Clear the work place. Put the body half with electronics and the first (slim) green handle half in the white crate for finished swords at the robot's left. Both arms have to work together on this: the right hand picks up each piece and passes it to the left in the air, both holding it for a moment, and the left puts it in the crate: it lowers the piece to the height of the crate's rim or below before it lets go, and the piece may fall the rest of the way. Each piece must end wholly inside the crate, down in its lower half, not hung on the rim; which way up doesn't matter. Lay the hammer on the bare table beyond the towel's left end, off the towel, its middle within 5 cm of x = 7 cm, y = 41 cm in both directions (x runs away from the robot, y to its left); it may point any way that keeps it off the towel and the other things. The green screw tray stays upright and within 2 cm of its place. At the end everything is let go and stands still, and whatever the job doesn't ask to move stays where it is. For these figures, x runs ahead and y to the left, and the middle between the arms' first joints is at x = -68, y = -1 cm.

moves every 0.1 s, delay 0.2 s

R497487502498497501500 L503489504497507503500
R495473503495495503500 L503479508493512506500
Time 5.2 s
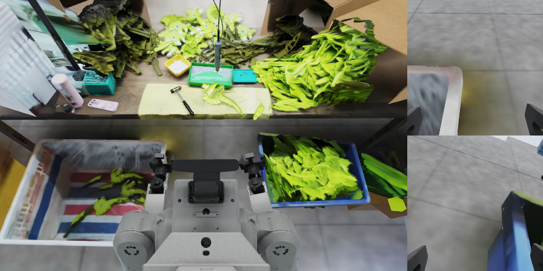C561 R561804387501535594595471510089e574793230 L440807386503538592600498497089e439794229

R492454507494492505500 L502467513493516508500
R494442511495491505500 L502461516494517508500
R494450510496492504500 L501464515493517508500
R496461508497494502500 L500466514493516509500
R495469505497494503500 L501466515493516509500e417485555
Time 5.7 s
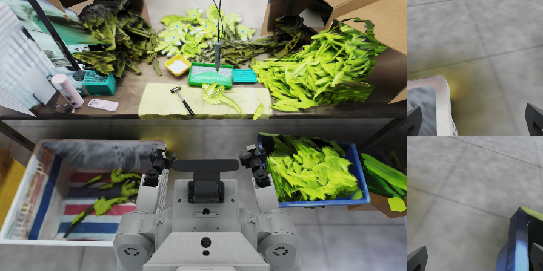C561 R557786390486545588595479525089e581794239 L445796389523553582595504470089e421795240

R495470504496494503500 L501464516493517509500e355440573
R496470505496495502500 L504465514490520510500e340413586
R495466507498495502500 L504461514487524512500e330386603
R496467507497494501500e606450544 L502453516485527515500e328360620
R494468506494492501500e610440551 L499445520483531518500e330336635
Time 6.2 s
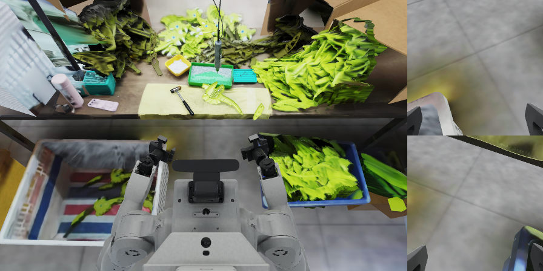C561 R555774393477549584593486534089e593793252 L448787393534558574589506455089e396790257

R492463508492491502500e611429561 L497441520480534521500e338314643
R493457511491490501500e610419570 L492438521478536524500e348294648
R492455514490489501500e604413574 L484434522477537527500e362278650
R495462511491491500500e591417564 L473441520478531527500e375285632
R496461513491491500500e579421564 L466438520476533529500e386273632
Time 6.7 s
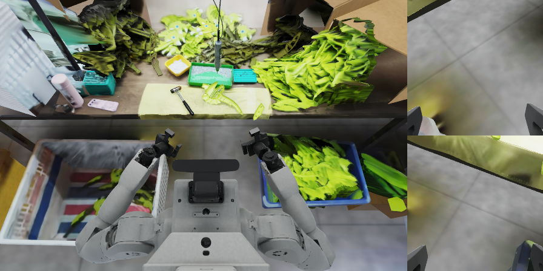C561 R552766395469552579591491541089e617781265 L459778397547560565577508437089e377779275

R499468510492493499500e567426553 L456444518476529529500e394279616
R501474508494495499500e557432541 L447449517477524528500e401286602
R504482507496498498500e546440530 L438453516478520528500e407292588
R504488504497499498500e537448520 L430457516479516527500e413299575
R504493502e528458513 L424460515480512526500e418307563
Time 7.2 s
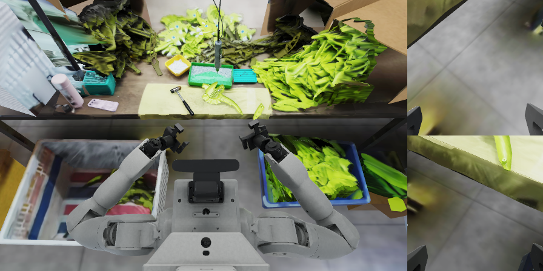C561 R550758397462557573587495549089e635764278 L470772398555563555564510424089e367768293

R504496502e520468507 L420463515481509524500e424315552
R502499501 L416466515482506523500e429324542
L414468515484503522500e434333532
R498501499e511478503 L413470515485501520500e439343524
R498501499e515470505 L413471515486499518500e444353517
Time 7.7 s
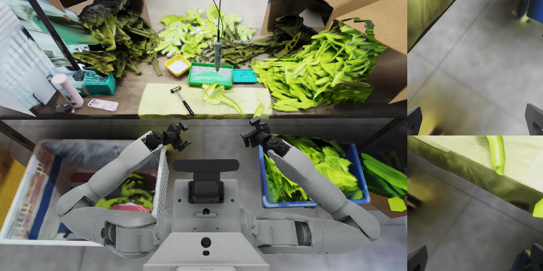C561 R551756398463559572587493550089e645748283 L473770398556569545554511417089e361754305

R502499500e515469505 L414472515487497516500e449363510
R504494503 L416474515488495515500e454373504
R500497501 L419475515490494513500e458383500
R500500500500500500500 L500500500500500500500
L500500500500500500500
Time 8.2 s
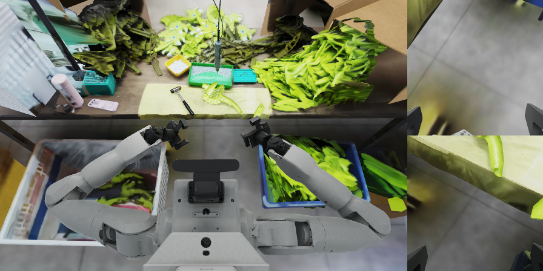C561 R552755398464558572587493549089e649740285 L469768398552576539549511413089e355741311

L501505498
hold
L499498504
L499498504
R495491507496495499467 L500486506499506503463
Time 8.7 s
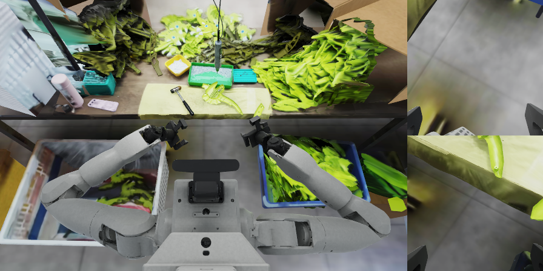C561 R551755398464559572587493550089e649740286 L469769397553576538548510413089e354737312

R491481515492490498467 L501474508496513506463
R486471526490486498480e491497550 L501461516497517508477e504460539
R485463534490485498500e497472562 L501454521497520510500e507452546
R485468532490485497500e500461560 L501452522496524513500e511445552
R485470531490485497500e501453559 L502449523495527515500e516439557
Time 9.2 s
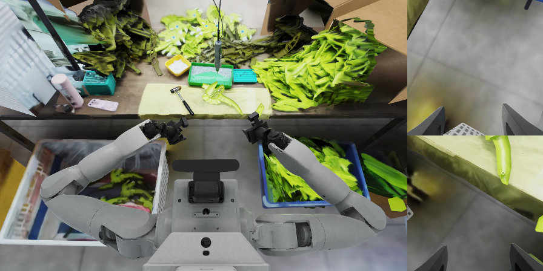C561 R549753402459564565582496557055e648740292 L470764398553580528536508407051e355732318

R488469534491486496500e502447559 L502446526496530518500e520433562
R489468535491486496500e502442559 L501443529496533520500e525427566
R489469537491486495500e501438559 L500443532497535523500e531422568
R489470538491486495500e499436559 L499443534498537527500e536418570
R490470540492486495500e498435560 L497445537500538530500e541416571
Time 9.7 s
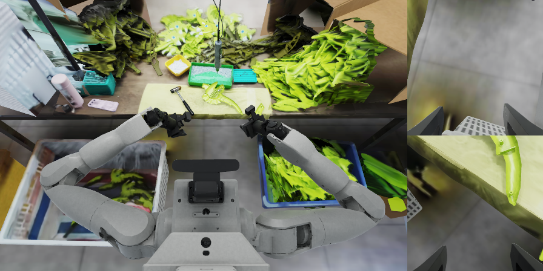C561 R545751406454568558577498563055e647736301 L472758400551585515518506402051e358723329

R490470542492486494500e496433560 L496446540501539533500e546414570
R491471544493486494500e494433560 L495449543503539535500e550414569
R491471546493486493500e492433560 L494452545505539537500e553416566
R491472548493486493500e490434560 L493456547507539539500e555419563
R491472549494486492500e488434560 L492460549509538539500e557424558
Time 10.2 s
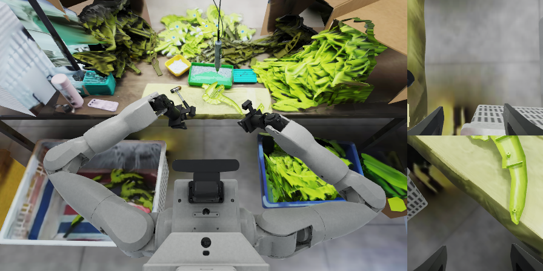C561 R543749410451571552573500569055e647730309 L474751406541591503491507401051e365711341

R490473550494486492500e486435561 L492464549511537539500e556431552
R490474551495486491500e484436560 L494467548512535537500e554440546
R491475552496486491500e482437560 L497471546513532533500e549451538
R491477552496486490500e481437558 L501476541513528527500e542463530
R491478552497487490500e479438557 L507483532511523519500e531478520
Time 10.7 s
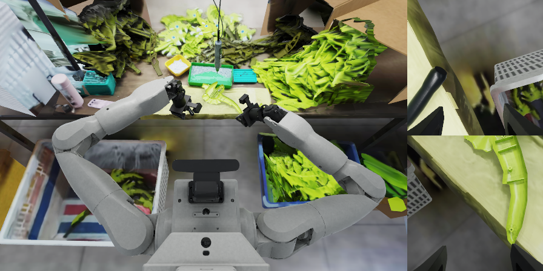C561 R540747416449573545567501574055e645723317 L472745419505600503450505413051e378696355

R491480552498487490500e478438556 L509492522508518512500
R491482551499488489500e477440553 L505501517507516509500
R491483550499489489500e476441551 L502503517507515508500
R493484544500490490500e479444543 L504499511505509504500
R493485541501491490500e480448539 L504496509504506502500e504508503
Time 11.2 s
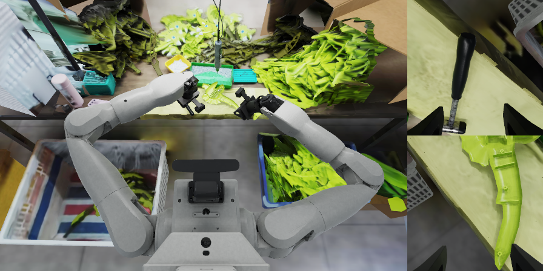C561 R538747424449577539561501579055e642715327 L473743429485597520423501436051e389688363

R494487537502493491500e481454534 L504497508504506502500e503510503
R495488533502494492500e483460529 L504501506503506502500
R495490528503495493500e485468524 L502503505502505502500
R495490523503496495500e487476519 L503503505502505502500
R494491516503497497500 L504501506502505502500
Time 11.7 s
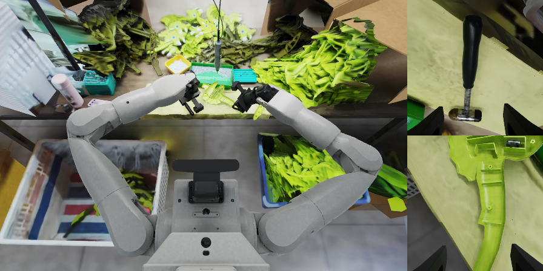C561 R536746433453581535555496583055e637705336 L473742433483595526418501443051e390690363

R494494509502498498500 L504500505502505502500e503508502
R496499503 L504500504502503501500e502508502
L502502501
L502500501
L502498501
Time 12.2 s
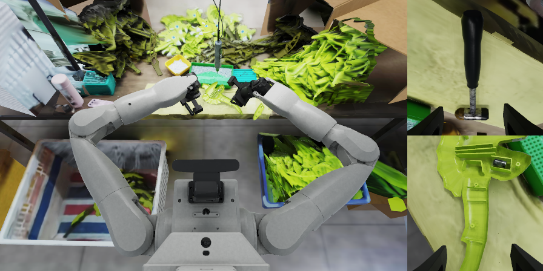C561 R534744438455582536553492585055e634700341 L474743434482594529414499448051e390692364

L502498502
L501498502
L502498502
L502497502
L502497502
L501498502
L502498502
L501498501
hold
R496506503 L497509509
R492512507 L493519518
R488517509500499500500 L492521518
R485520508500498500500 L493522512e501521501
R486522507 L496520508e501522501
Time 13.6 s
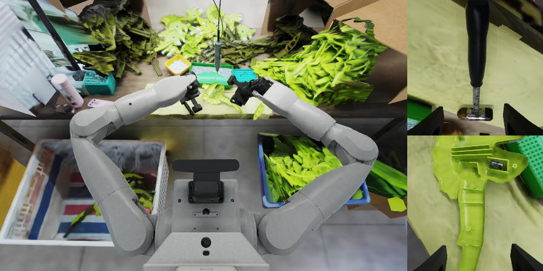C561 R532746441455581537552491585055e632701342 L472747439482594530414501448052e390694364

R489520507 L499520505
R491514506 L498514504
R493512504 L499510505
R494510503 L500509504
R495510503 L500507504e501512500
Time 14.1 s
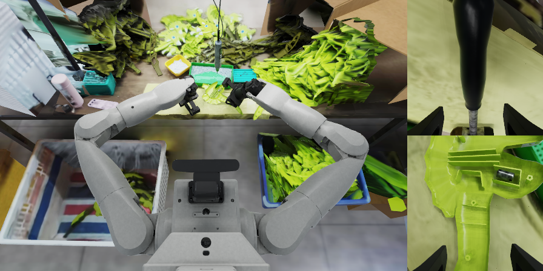C561 R528753444455582536551491585055e628703347 L470755442482594530414500448052e391701364

R495510503 L500509503e501514500
R495509503 L499513502
R495509502e496510503 L499510502
R496508502e497510502 L499506503
R497508500500499500460 L500503503500501499460
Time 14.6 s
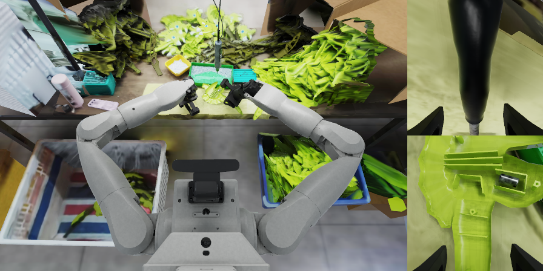C561 R526756445455582536551491585055e627705348 L470759443482594530414499448052e391704364

R498504500500499500460 L501501502500501499460
R499501500500500500460 L500501501500500500462
R500501500500500500468 L501501501500500500482
R499501500500500500468 L501500501500500500483
R499501500500500500468 L501500501500500500483
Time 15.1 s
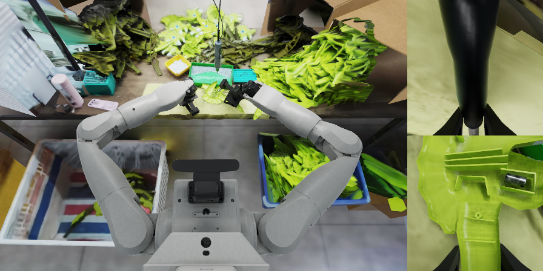C561 R525758445455582536551491586033e626707349 L470759443482594530414500449018e391705364

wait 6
R500486498 L499487498
R500472497 L498473494
R496460496500498502490 L490465493
R489448497502495505490 L481458497502501500490
R486456499503495505490 L469466504503502500490
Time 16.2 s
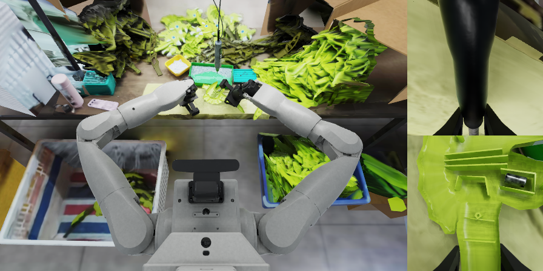C561 R526754444455583533550493586033e626705349 L470756440482595527413498450018e389703363

R487472500502496504490 L461480506502502500490
R487486499501496503490 L459492506501502500490
R484490497500495504490 L460496506501503500490
R482491498501495504490 L462496506501503501490
R482493499501495504490 L462495506501503501490
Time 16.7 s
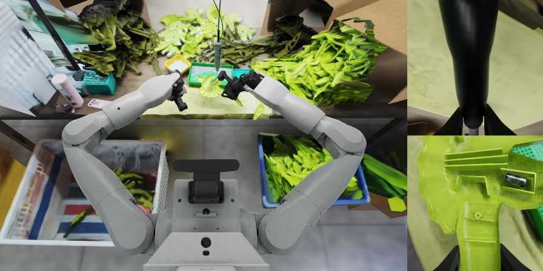C561 R519741443447579531544494590033e625701350 L454748443484594530411500455018e380700357

R483494500501495505490 L462495507501503500490
R482495499501495505490 L460494507501502500490
R482497500501495504490 L458494508501502501490
R482499499500495504490 L459494508501502501490
R482498499500495505490 L460494508501502500490e484506484
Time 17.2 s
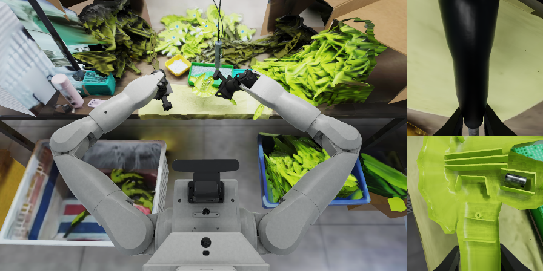C561 R511739442439575527537496593033e622701352 L437748445486594530408499461018e371701349

R482498499500495505490 L461493508502502500490e485507484
R483498500501495504490 L460495507501502500490
R482497500501495504490 L460499505500502500490
R481497499501495504490 L460498506501502500490
R482497499501495505490 L460496506501502501490
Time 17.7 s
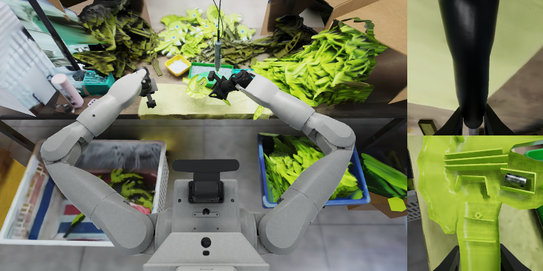C561 R502740442433571522529498596033e618703356 L420748449489594532406500467018e364702343

R482498499500495505490 L460495506501502501490
R482498499500495504490 L460495507501503500490
R482498499501496504490e490512506 L462501506501503500490
R482497498501495505490e490513506 L463505506
R488499498500497504490 L476503503500500501490
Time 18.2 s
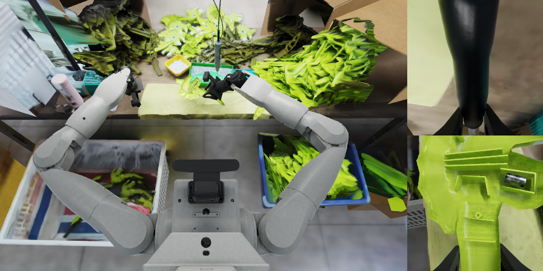C561 R494740442427566517521499598033e614705359 L402748452491594533404500473018e360703337

R492503500499498502490 L488509501
R491500500500497502490 L494514501
R491497500501497503490 L496515502501501500490
R491497498500498502490 L495512501
R491498498500497502490 L496509500
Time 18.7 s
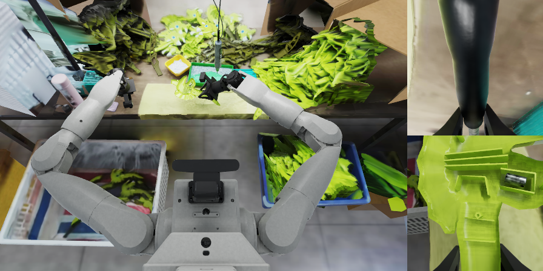C561 R489741441423563513516500599033e611708360 L395754453491594534403500474018e358705335

R490497500500497503490 L498507500
R490497500501497503490 L499504501
R491497499500498503490 L499504501
R491497499500497503490 L498505501
R492497500500498503490 L498505501
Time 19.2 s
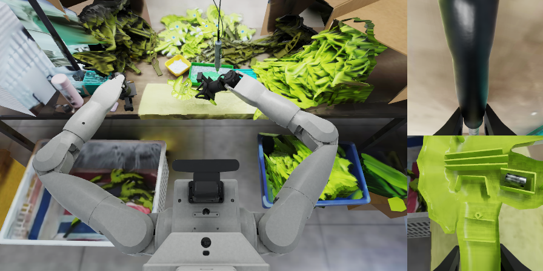C561 R485741441421560510512500599033e608709362 L395760453491594533403499475018e358707335

R492497500501498502490 L498504501
R495496499 L497502501
R498495500 L497501500
R500496500 L498501500
R500496500 L498501500
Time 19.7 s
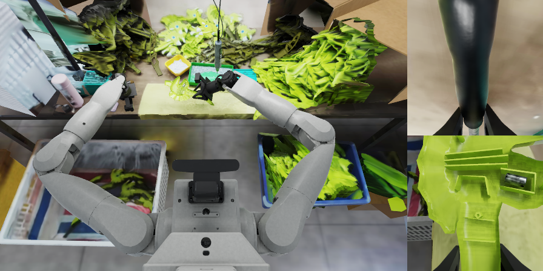C561 R482741441420559508510500600033e606710363 L395760453491594534403500475018e358707335

R500496500 L498501500
R500496500 L498501500
R500497500 L498501500
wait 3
L500500500500500500528
L500499500500500500528
L500500500500500500524
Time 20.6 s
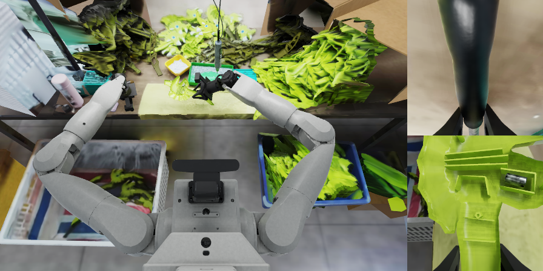C561 R482741441419558508510500600033e606710363 L395760454491594534403500475021e358707335

L501499500500501499505
hold
hold
hold
L501486495
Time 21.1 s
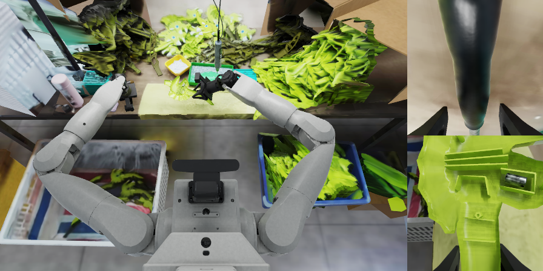C561 R482740441419558508510500600033e606710363 L395760454491593535403500475044e358707334

L502472490
L508459487498496496500
L514448489497492491500
L519453494496491487500
L519464497496490487500
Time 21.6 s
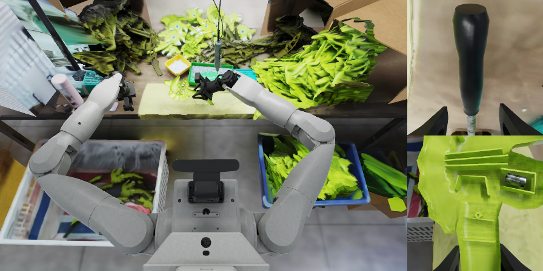C561 R482740441419558508510500600033e606710363 L397750448495596529405504468044e357704333

L519476498494490487500
L519480499494490487500
L519482499494490486500
L518481499494490486500
L518480499494490486500
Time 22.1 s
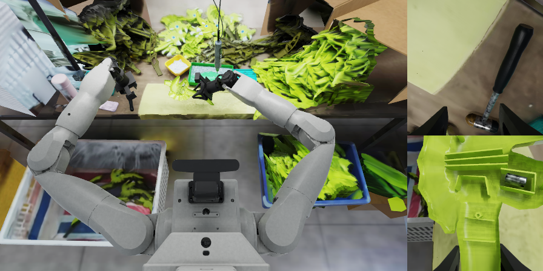C561 R482740441419558508510500600033e606710363 L406738446514597519416522450044e359699336

L518477500494490487500
L519479500494490487500
L519480500494490487500
L519481499494490486500
L518481498494490486500
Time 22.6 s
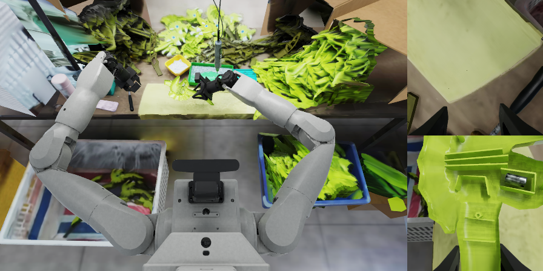C561 R482740441419558508510500600033e606710363 L415730445534593512434533432044e360698338

L518482498493490486500
L518483498493490486500e500494499
L518485499493490487500e499496499
L517483499494489487500
L518483499495489486500
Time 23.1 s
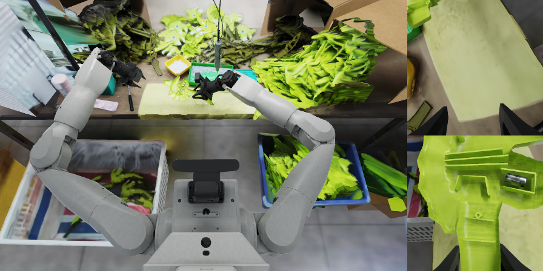C561 R482740441419558508510500600033e606710363 L424722444554584509457537417044e361698338

L519486499494490486500
L517495498493491487506
L517498499494491488506
L513501498495494492500
L509502499497496494510
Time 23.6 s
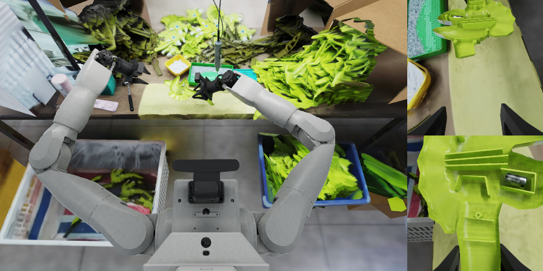C561 R482740441419558508510500600033e606710363 L433716445570570513483535408050e360699337

L509500501498497494510
L509501499498497495506
L508503499498497496500
L508502499498497495500
L507501500498497495500
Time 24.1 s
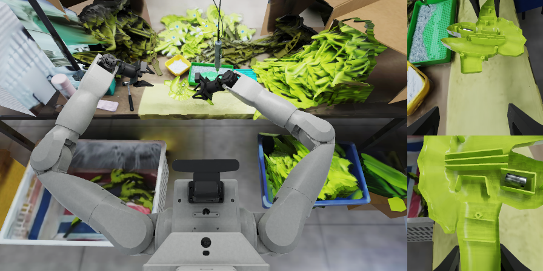C561 R482740441419558508510500600033e606710363 L438717445575564515492532405059e359701337

L506501500498498496500
L504501499
L502499499
L502497499
L501497499
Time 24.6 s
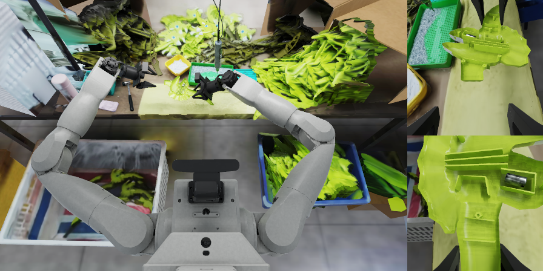C561 R482740441419558508510500600033e606710363 L439718445578561516497529404059e359703336

L502497499
L501497499
L501498499
L501497499
L502497499
L501498500
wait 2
L507503502500500500495
L514507504500500500495
L518511505500500500492
L520512504500501500495
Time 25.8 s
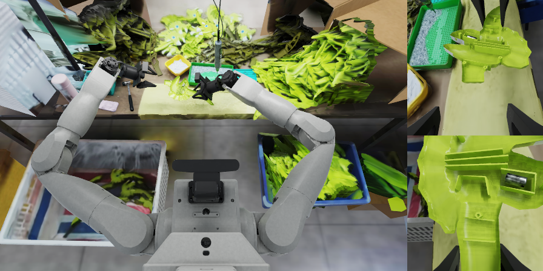C561 R482740441419558508510500600033e606710363 L440718446578560517498530405054e360703337

L516510503
L512509502
L509508501
L508507501
L508508501
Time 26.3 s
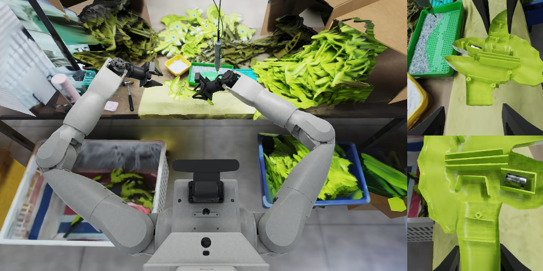C561 R482740441419558508510500600033e606710363 L447721448578559517498531405049e362704340

L508508501
L509508501
L507508500
L505505500499501501460
L503504499499501501460
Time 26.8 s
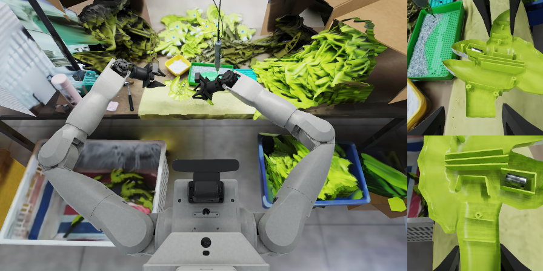C561 R482740441419558508510500600033e606710363 L450723448579559517497531405049e363705341

L502502501500500500466
L501501502500499500475
L501501501500500500475
L501501501500500500475
L501501501
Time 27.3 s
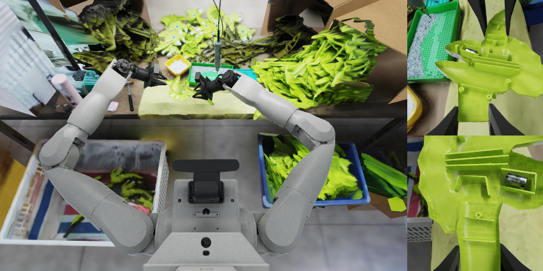C561 R482740441419558508510500599032e606710363 L451724448578560516496530405026e363705341

L501502501
L501501502
L501501502
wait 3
R500500500500500500530
R500500500500500500530
R500501500500500500527
R500502501500500500508 L501498499
L500498499
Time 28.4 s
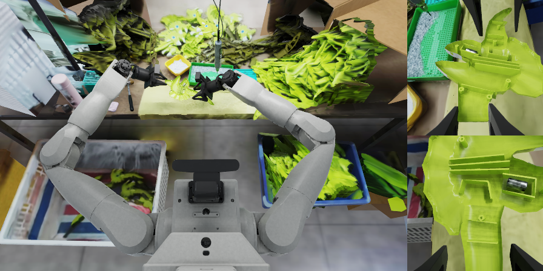C561 R482740441419558508510500599060e606710363 L451726448578561516496529404026e364705341

L500497499
L500498499
R511493499 L500498499
R522485498 L500498499
R534483499501499498500 L491498490500500501490
R539481501502498497500 L482498481500500503490
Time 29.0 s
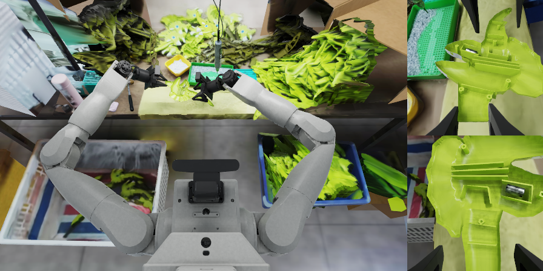C561 R484739440418558506508501600061e608709362 L451726448578561515496529404026e363705340

R531486501503498496500 L473499475500500504490
R521492500502498497500 L467499475500499504490
R516500498502496496500e506499496 L468500475500499504490
R514501497502495496500e504500497 L471502474499500504490
R516503499502496496500 L472503474499500504490
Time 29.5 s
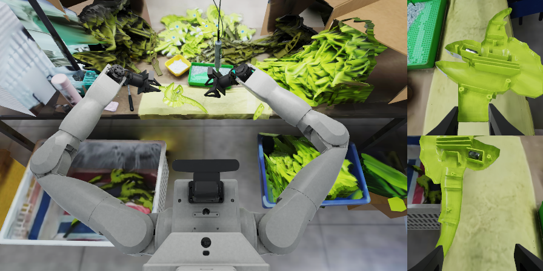C561 R498732440421561504504497600061e615704358 L441726437575565515494528404026e356704331

R518503499502496496500 L472504475500500505490
R519503500502496495500 L471505474500500505490
R519501501503495495500 L471505474499500505490
R518499502503495495500 L471507475499500505490e487504472
R518501501503495495500 L471509476499500505490e488504472
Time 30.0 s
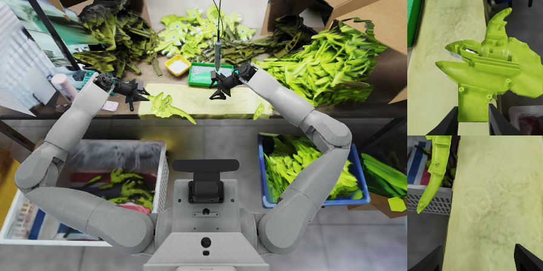C561 R505734437425567498493495600061e617703357 L428728425570570513491526404026e349704318

R518502501503495495500e503501498 L473513475499500504490
R518503500503495495500e503503497 L472519474498500505490
R517502500502495496496 L472517475499500505490
R518506499502495495500 L472517476499500505490
R518506500502495495500 L473518477499500505490
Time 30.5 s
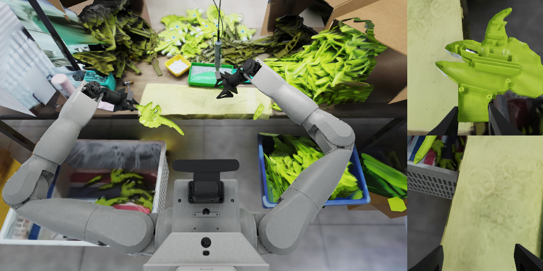C561 R512733437431572494482490598060e618701356 L416733413564576512489524404026e344704306

R518503500503495495500 L474520477498500505490
R518500501503495495500 L475522478498500506490
R518499501503495495500e502502498 L475523479498501506490
R518500501503495495500e502504498 L476525479498501506490
R517503500502495496500 L476527480498500505490
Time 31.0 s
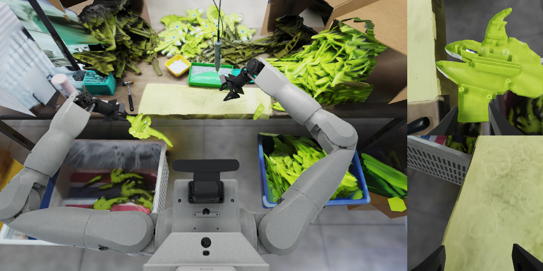C561 R521735436439579491471489595057e620700355 L404740404557581511486522404026e340704294

R518509499501495495500 L477528481499500505490
R518507499502495495500 L478528482499500506490
R518503500503495495500 L479529483498501506490
R518502500503495495500 L481530484498501505490
R518501500503495495500 L481532486498500505490
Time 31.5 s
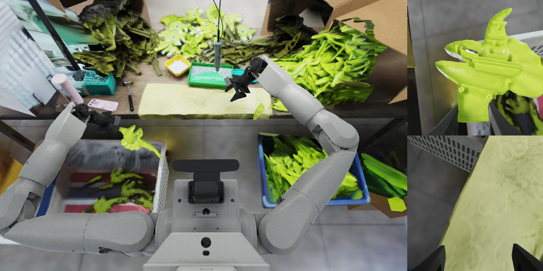C561 R528737435446583487460488591057e621700354 L393753395549587508483518403026e339704286

R518502500503495495500 L481533486499500506490
R518502500502495495500 L482533487498501506490
R518502500502495495500 L484533488498501505490
R517502500503494495495 L485534490498500505490
R518502499503494495495 L484535491499500505490
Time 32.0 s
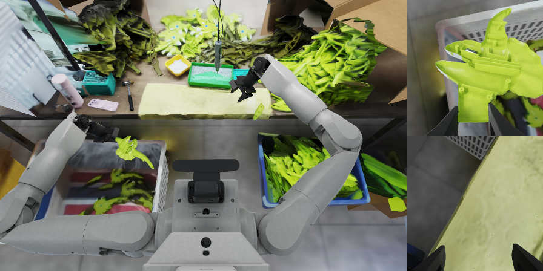C561 R536738434454588486450488586057e622698352 L385768389541591505480515403026e338705282

R518502499503495495500 L484536490498501505490
R518502499503495495500e504502496 L484536491498500505490
R518502499502495495500e504502497 L486537493498500505490
R517502499502495495500 L487537494499501505490
R516504499502495495500 L490537495499501505490
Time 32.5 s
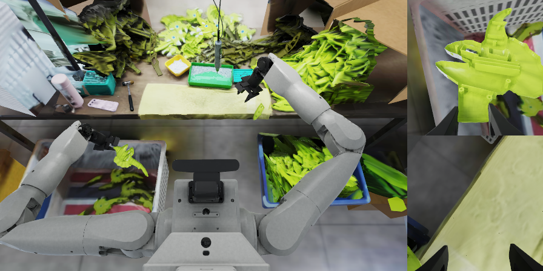C561 R545738434464592487441488580052e624697351 L377784386533594504479512403026e338706281

R518505499502494495500 L491537495498501505490
R517504498503494495500 L490537495498501505490
R517502499503495495500 L490538496498501505490
R517501498502495495500 L491538495498501505490
R517502499502494495500 L491538495498501505490
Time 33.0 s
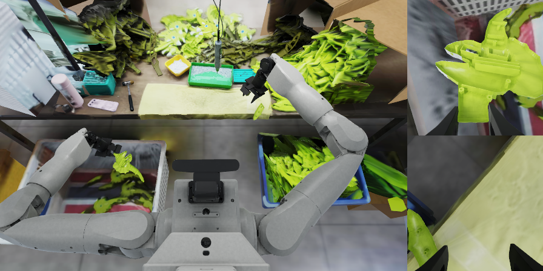C561 R552741433472595487432491573052e626697349 L372801385525597503477508403026e339709284

R517503498503494495500 L491538496498501505490
R517502498503495495500 L490538496498501505490e504516509
R518502498502495495495 L491538496498501505490e504517508
R518502499502495495495 L490542493498501505490e504519508
R511502499502497497500 L490540491498501505490e504516507
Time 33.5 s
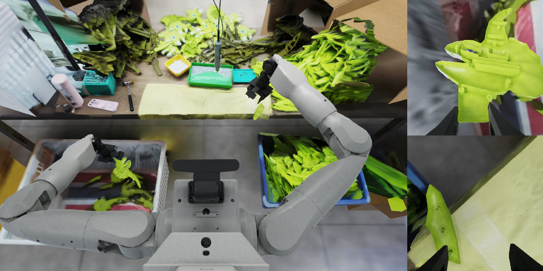C561 R560742432482598488425494565050e628696347 L369816383519598500475505403026e340713289

R509501499502497497500 L490542490497501505490e504516508
R509501499501497497500 L493538488497500504490
R509501499501497497500 L495527493498500503490
R508501499501498498500 L496517497
R510502499501497498500 L496511501500501502490
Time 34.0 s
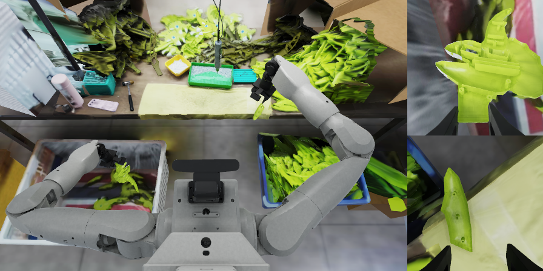C561 R565742432487599489421496561047e629695346 L365831380512599497475501403026e342718292

R511502499502497497500 L495511498
R511502499502497497500 L496510497499500502490
R509501498501497497500 L497511497
R508501499501497497500 L498510498499501502490
R508501499501497497500 L497510498
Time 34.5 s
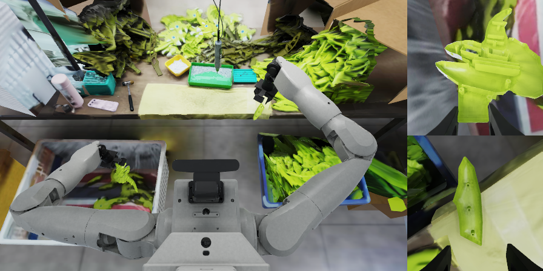C561 R569743432492599491417498556047e630695344 L363834382511599499475501403026e342720293

R508501499501498498500 L498509497
R506501499 L498507497
R503501500 L498504497
L498502498
L498502498
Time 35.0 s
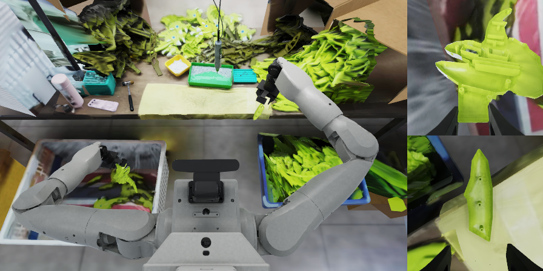C561 R571743431494600492416500554047e631695344 L363837382509600498475501403026e343721294

L498502498
L499502498
L500501498
hold
hold
hold
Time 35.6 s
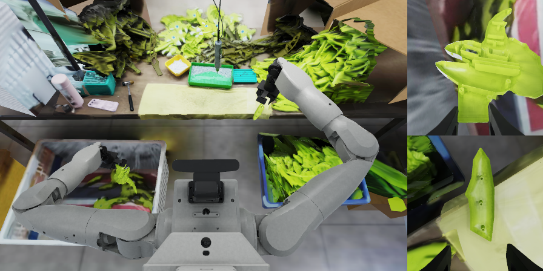C561 R572743431495600492416500554047e631696344 L362837382509600498474501403026e343721294

R498512501 L500500500500500500529
R497523503 L500500500500500500529
R496529503 L500500500500500500526
R495529501 L500500500500500500506
R495525500
R497515500500499500500e498513501
R499512500e499512500
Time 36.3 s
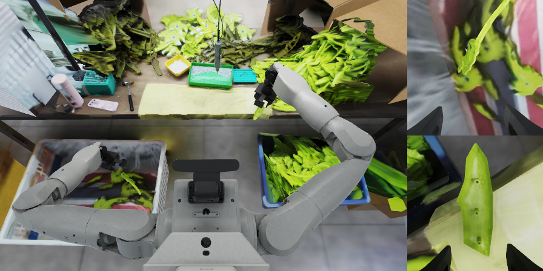C561 R570753432496600493415500553047e631698344 L362837382509600498474501403053e343721294

R499512498
R500513498
R499511498
R499511498
R499510499
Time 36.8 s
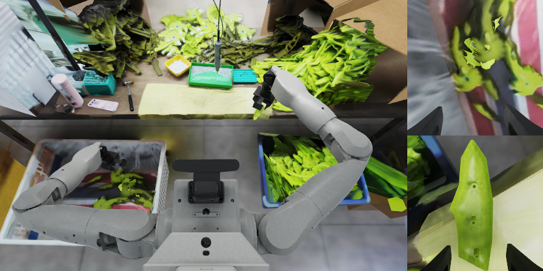C561 R570757433496600493415500553047e630702345 L362837382509600498474501403053e343721294

R499510499
R499507499499500500460
R499504499500500500460
R499502499500500500467
R499502499500500500470
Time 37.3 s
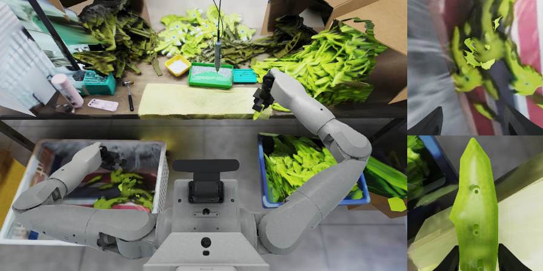C561 R570760432496600493415500553030e630703345 L362837382509600498474501403053e343721294

R500502500500501501470
R500502500500501501470
R499502500
R499502499
R499502499
R499502499
R500502500
R500502500
R499502500
R499502499
R499502499
R500502499
R500502500
R500502499
R499502499
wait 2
R500487499 L506489502500499499500
R500473497499501501490 L513477505500499497500
R497458497499503502490 L522463507499499494500
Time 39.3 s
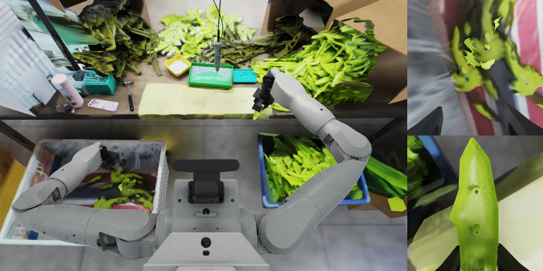C561 R570760432495600493415500553030e630702344 L363837382509600498475500403053e343720294

R493446500500505503490 L522452513500498493500
R489456502500505503490 L520452516502498493500
R487473501500505503490 L518459512501498494500
R486484500499504503490 L516465507500499495500
R485492499497504502490 L517466507500499495500
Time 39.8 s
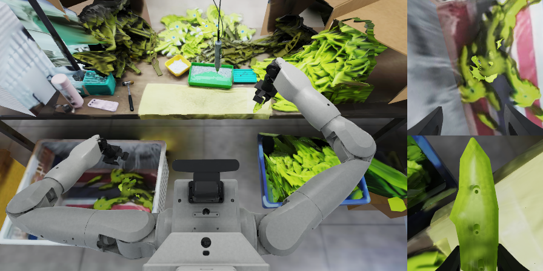C561 R566741432489599492419496559030e630697345 L374818386520598497477502403053e341717292

R483492501497505503490 L518466508500499495500
R480493502498505503490 L517465509500498495500
R480494502498505503490e493492507 L518463511501498495500
R480495503498505504490e493493507 L517463509501499495500
R481495503499505503490 L517465508500499495500
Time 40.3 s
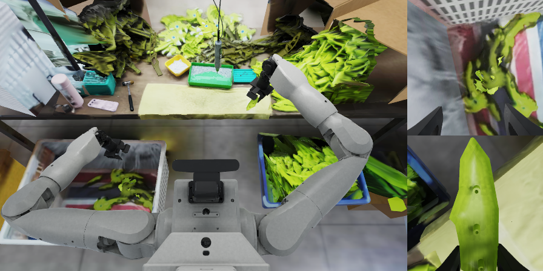C561 R557740431483598488425495566030e627696348 L383803388529596496479502402053e341714292

R480495503499506504490 L517464508500498494500
R480497503499506504490 L518464508501498494500
R480498503498505504490 L517464508501499495500
R480498503498505503490 L517464508500499495500
R479500502498505503490 L518464509500499495500
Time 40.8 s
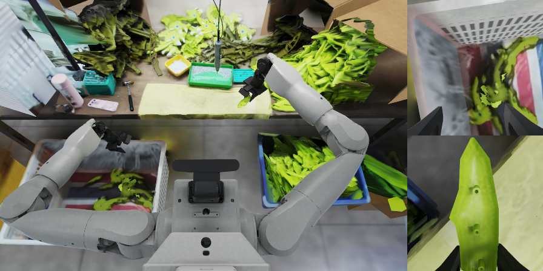C561 R549738432476596488432492573030e624695351 L391787391538592496482503402053e341711292

R479500501498505504490 L519465508500499495500
R480500502498505504490 L519465509500499495500
R481500503498505503490 L521465509500499494500e502504507
R480500502498505503490 L521465510501499494500e502505508
R478499501498505504490 L523467508499499493500
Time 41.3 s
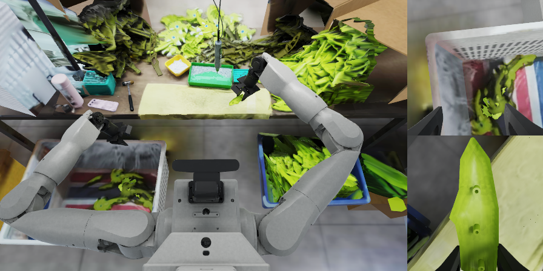C561 R539739433469594487440491579030e621696354 L399770395545589497485504401053e341710294

R479499502498506504490 L524477504497500494500
R480500502498505504490 L523479507498500495500
R478500502497506504490 L523471512500499494500
R474500502497507505490 L523467514500499494500
R481500502498505503490 L515475511501499496500
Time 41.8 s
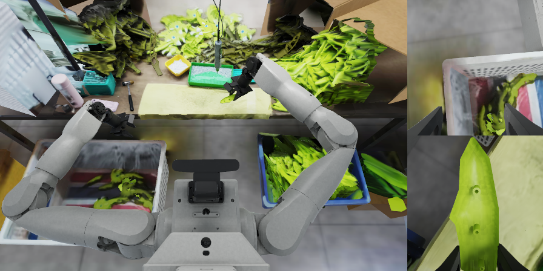C561 R529739434462591487449490585030e618698356 L410757399554584496487503401053e342712299

R480500501498504503490 L516479513501499496500
R476499503497507505490 L518477513500499495500
R471500504497508506490 L521473517500499494500
R469501502497507505490 L526472519500499493500
R469501501496507505490 L525473520500499493500
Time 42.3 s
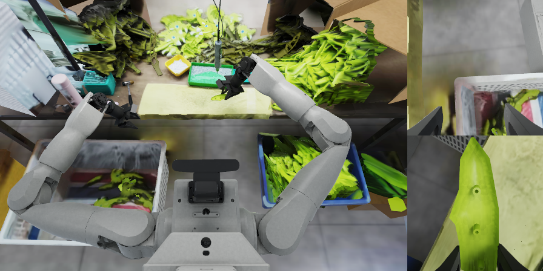C561 R518739436453587489460490591030e614700359 L418746405561579497490504401053e345713306

R470500502496508506490 L525476520500499494500
R470501503497508506490 L525478521500499494500
R471502502497507505490 L526478522500499493500
R471502501497507505490 L526479524500499493500
R469501501497507505490e486518507 L526481524500499494500
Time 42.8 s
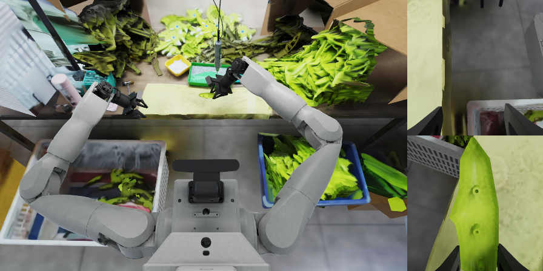C561 R504739438443582492474491596030e608704363 L429735414569572497493504400053e350715318

R470500502496508505490e485519506 L526483525500499494500
R469503500496507506490 L527483525500499494500
R470505501496507505490 L526485527500499494500
R472504501496507505490 L526486526500499494500
R481500500498504504490 L518490517500499495500
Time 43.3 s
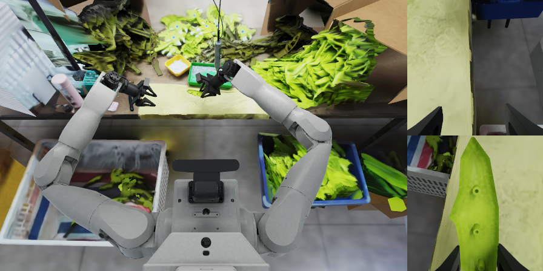C561 R490740439435576497488495599030e602711365 L441729426576565498495503400053e357718329

R483499499498503503490 L515492514500500496500
R484500500498504503490 L512493515500499497500
R484500501498504503490 L511493517500499497500
R486501499498503502490 L512493512
R487500499498503502490 L511494509500500497500
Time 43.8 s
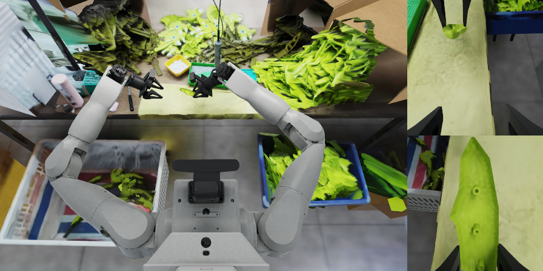C561 R481740440431572500497497600030e598715367 L448727434580560500498503400053e363719337

R489499500499502502490 L508494508
R490499500499502502490 L506495508
R490499500499502502490 L505496507500499498500
R491499500499502502490 L506495507
R491499500498502502490 L506496506
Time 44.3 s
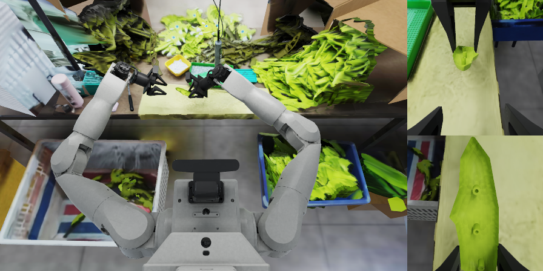C561 R476740441429570502502498600030e595718367 L452725438582558500498502400053e366720341

R492499500 L505497506
R495500500 L504496504
R498499500 L502496502
L500497501
L499498501
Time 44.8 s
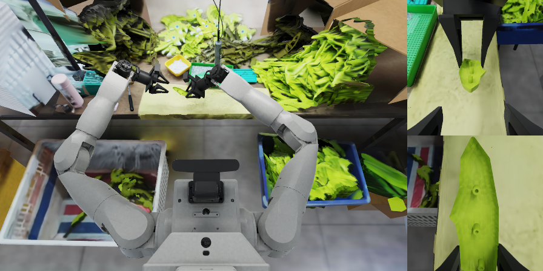C561 R474740440428569502503500600030e593719368 L454725440582557500498502400053e368720343

L499498501
L500497501
L500498500
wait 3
L507503501
L514507503
L520510504500500499491
L521509503500501499491
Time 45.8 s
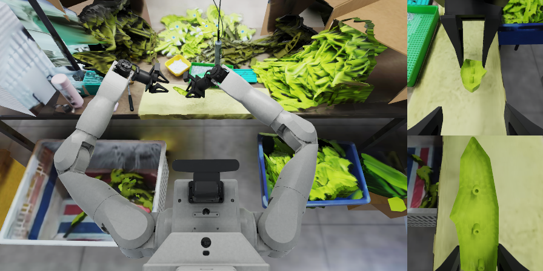C561 R474740441427569502503500600030e593719368 L455724441582557501499503400053e369721344

L516510501499501499495
L512509500
L509508500
L507508500
L508507500
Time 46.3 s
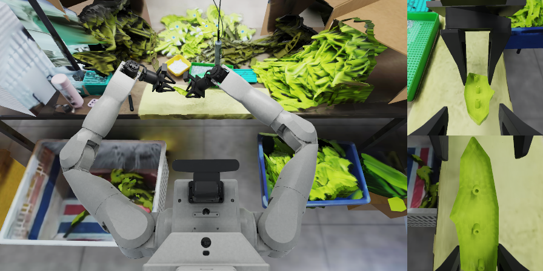C561 R474740441427569502503500600030e593719368 L462727442583556501498504400044e372722346

L509507499
L509507499
L507507499
L505506499500500500460
L503504499500500500460
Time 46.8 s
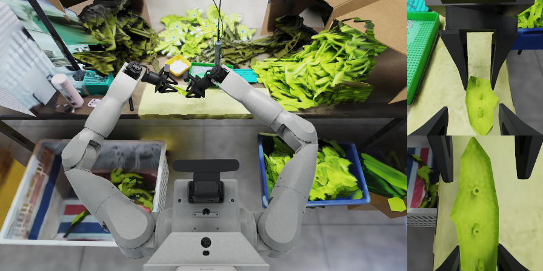C561 R474740441427569502503500600030e593719368 L464729443583555501499504400044e373723347

L502503499500500500471
R499500498 L501502500500500500478
R499500498 L501502500500500500479
L501502500500500500479
L501502500
L501502500
L500502500
L500502500
L500502500
hold
R500500500500500500530
R500500500500500500530
R500500500500500500527
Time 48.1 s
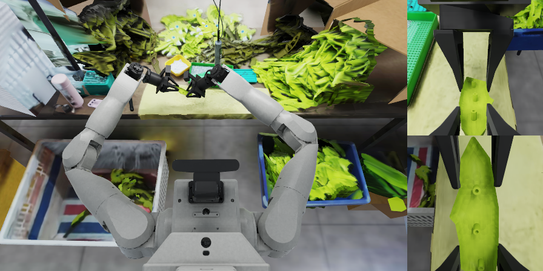C561 R474741442428569503504500600032e593719368 L465729442583555500498503400022e373724347

R500500502501501500507 L501499499
R500500502 L501497499
L501497500
L500498500
R510492501 L500498500
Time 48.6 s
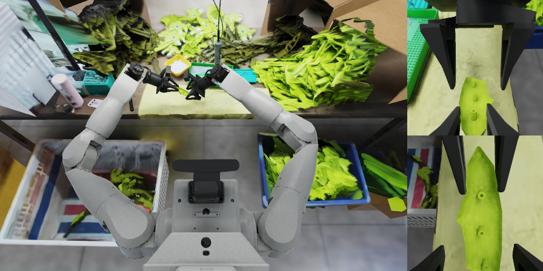C561 R474740441427568502504501600058e594719368 L465730442583556501499503400022e373724347

R520483500 L501497500
R529477499 L492497490500500501490
R535474502 L483498480500500503490
R527480502 L474499474499500504490
R516490500 L467500474499499505490
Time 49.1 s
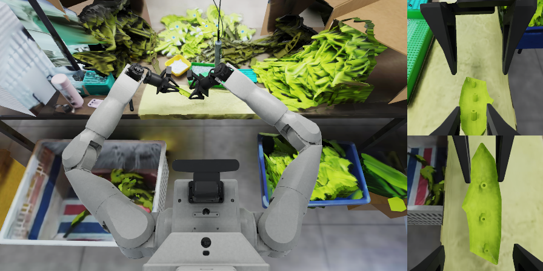C561 R482734440427568502504501600058e598717366 L465730438582557500497504400022e371724344

R509496498 L468502475500499505490
R506497496e507490498 L472503473500500505490
R508497497e509489497 L473506474499500505490
R512497500 L472508474499499505490
R512491502 L472510475500499505490
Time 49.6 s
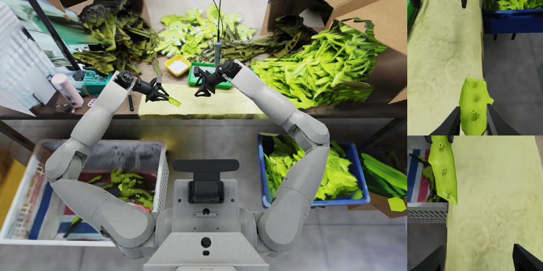C561 R486733438427569500503503600058e603714364 L451732426577564500498503400022e360721332

R510492500 L472513475500499505490
R509495498 L472515476499499505490e484499471
R509496498 L473516476499500504490e485499472
R510496499 L475521476499500504490
R510496498e509490496 L475519477499500504490
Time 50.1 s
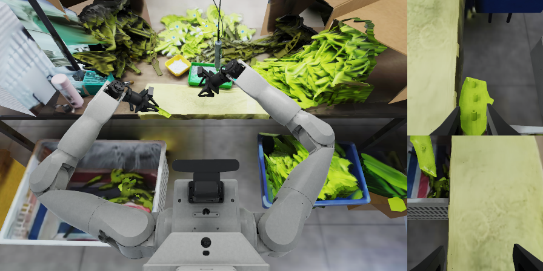C561 R491730438427569502504502600058e607712362 L439739415571570501499502400022e351718319

R510496498e510489496 L475519479499500505490
R511494499 L475522481500499505490
R510495500 L478525481500499504490
R510497499 L478525481499500504490
R509497498 L478527483499500504490
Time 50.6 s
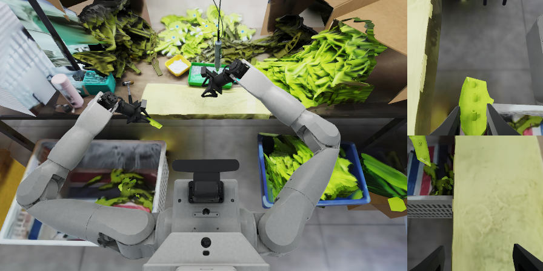C561 R495729437427569502504502600058e611710360 L428749405566575501499502400022e346716307

R510497498 L479527484499500504490
R510497498 L481528484499499504490
R510496498 L481529485500499504490
R510496498e508491495 L482529486500500503490
R510495498e509490495 L482530487499500503490
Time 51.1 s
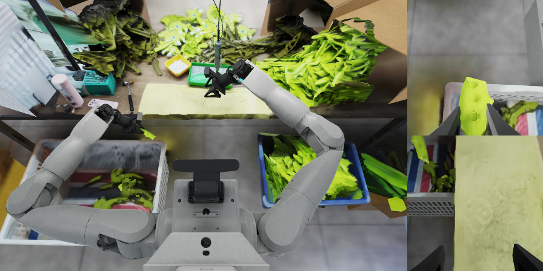C561 R498728436427569502505502600058e614709358 L419762398561579501499502400022e342715298

R511494498 L483531488499500503490
R510496498 L484531489499500503490
R509497498 L484531490499499503490
R509497498 L483531491500499503490
R510497497 L484532491500500503490
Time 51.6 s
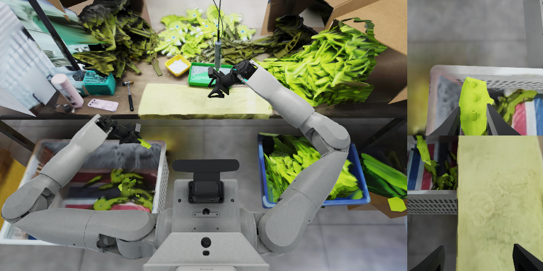C561 R502727434427569503505501600058e617707356 L412778392557582500499501400022e341714293

R510497498 L485533492499500503490
R510497498 L486533493
R510496498 L487533494500499502490
R509496497 L487534494500499503490
R510496498 L489534493e502513499
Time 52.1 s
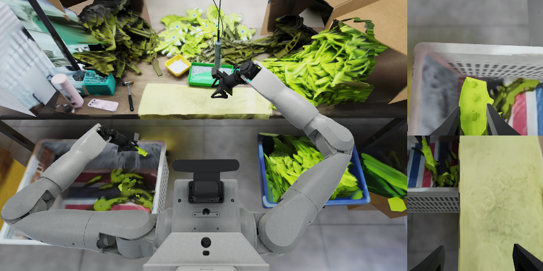C561 R506726433427569502505502600058e620706354 L404794389553585501500501400022e341716291

R510496497e508492494 L490534495499500502490e503515500
R510496497e508492494 L490540493e503516500
R510495498 L488545491498500503490
R510497499 L489543489498500503490
R510497498 L491536493
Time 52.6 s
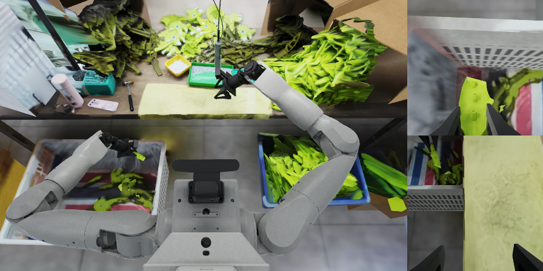C561 R510725431427569502505502600058e623704352 L398811387548587501500502400022e342720291

R510497497 L491533496500500501490
R510497497 L488534497500499503490
R509497498 L491532497
R506497499 L495521496
R506498499 L496519496499500501490
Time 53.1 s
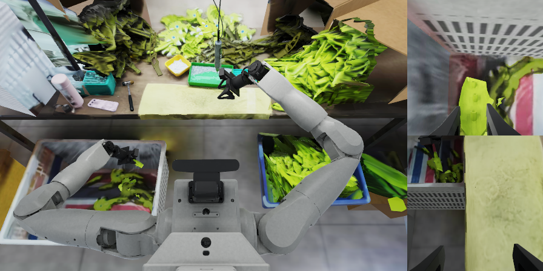C561 R514724430427568502505502600058e625704349 L393827384545589501500501400022e343726292

R505497498 L494517498
R506497498 L494518499500500501490
R506498499 L496513499
R508498498 L497512499499500501490
R509497497 L498510499
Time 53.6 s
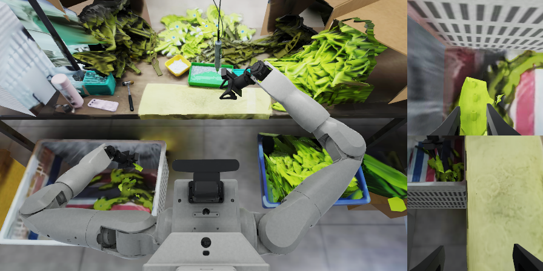C561 R516724430427568502505502600058e627703348 L391836383544590500500500400022e345729293

R510496498 L498508500
R510496499 L498507499
R509497498 L497508499
R509497497 L497508499500500501490
R508497498 L498507499
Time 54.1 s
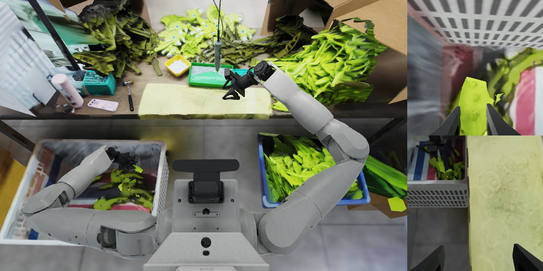C561 R519723428427568502505502600058e629703346 L390840382543590500500500400022e346731293

R505498499 L499504500
R503498500
hold
hold
hold
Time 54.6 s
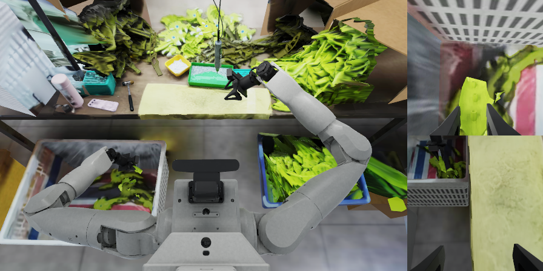C561 R521723428427568502505502600058e630703345 L389842382542591500500500400022e346732294

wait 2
L501499501500500500537
L501499501500500500537
L500499501500500500532
L500499500500500500511
hold
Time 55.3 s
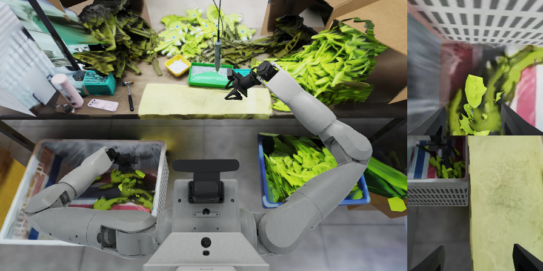C561 R521722428427568502505502600058e630703345 L389842382542591500500500400057e346732294

hold
hold
L500485501
L500471500
L499457499
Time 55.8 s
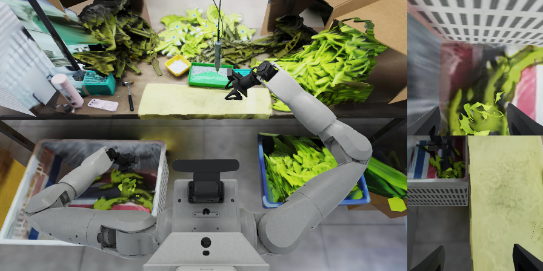C561 R521722428427568502505502600058e630703345 L390842381543591500500500400058e345730293

L494449503
L494444506
L497445504
L498455501
L498465501
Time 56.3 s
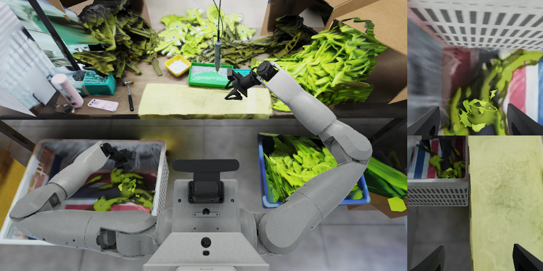C561 R521722428427568502505502600058e630703345 L390820381543590499499499400058e342721289

L498481501
L499492501
L500498500
L501498500
hold
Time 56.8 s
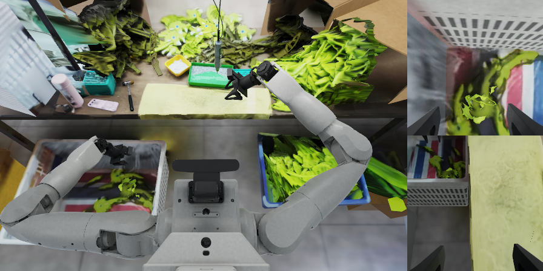C561 R521722428427568502505502600058e630703345 L389811381542591499500500400058e340716286

hold
hold
hold
hold
hold
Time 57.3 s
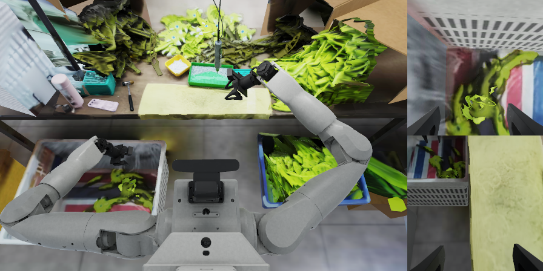C561 R521722428427568502505502600058e630703345 L389811381542591499500499400058e340716286

hold
hold
hold
hold
hold
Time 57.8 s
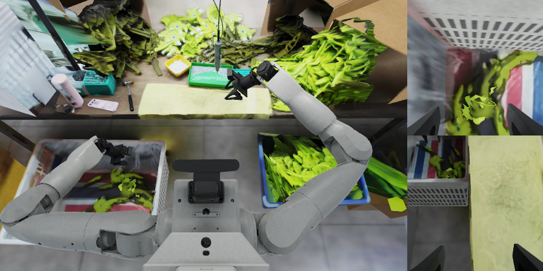C561 R521722428427568502505502600058e630703345 L389811381542591499500499400058e340716286

hold
hold
hold
hold
hold
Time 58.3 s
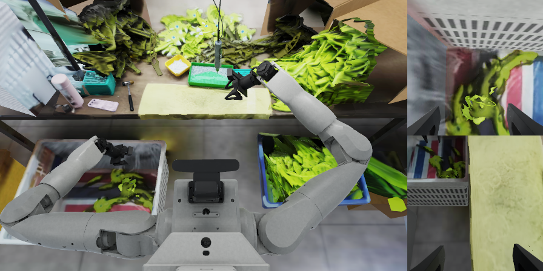C561 R521722428427568502505502600058e630703345 L389811381542591499500499400058e340716286

done
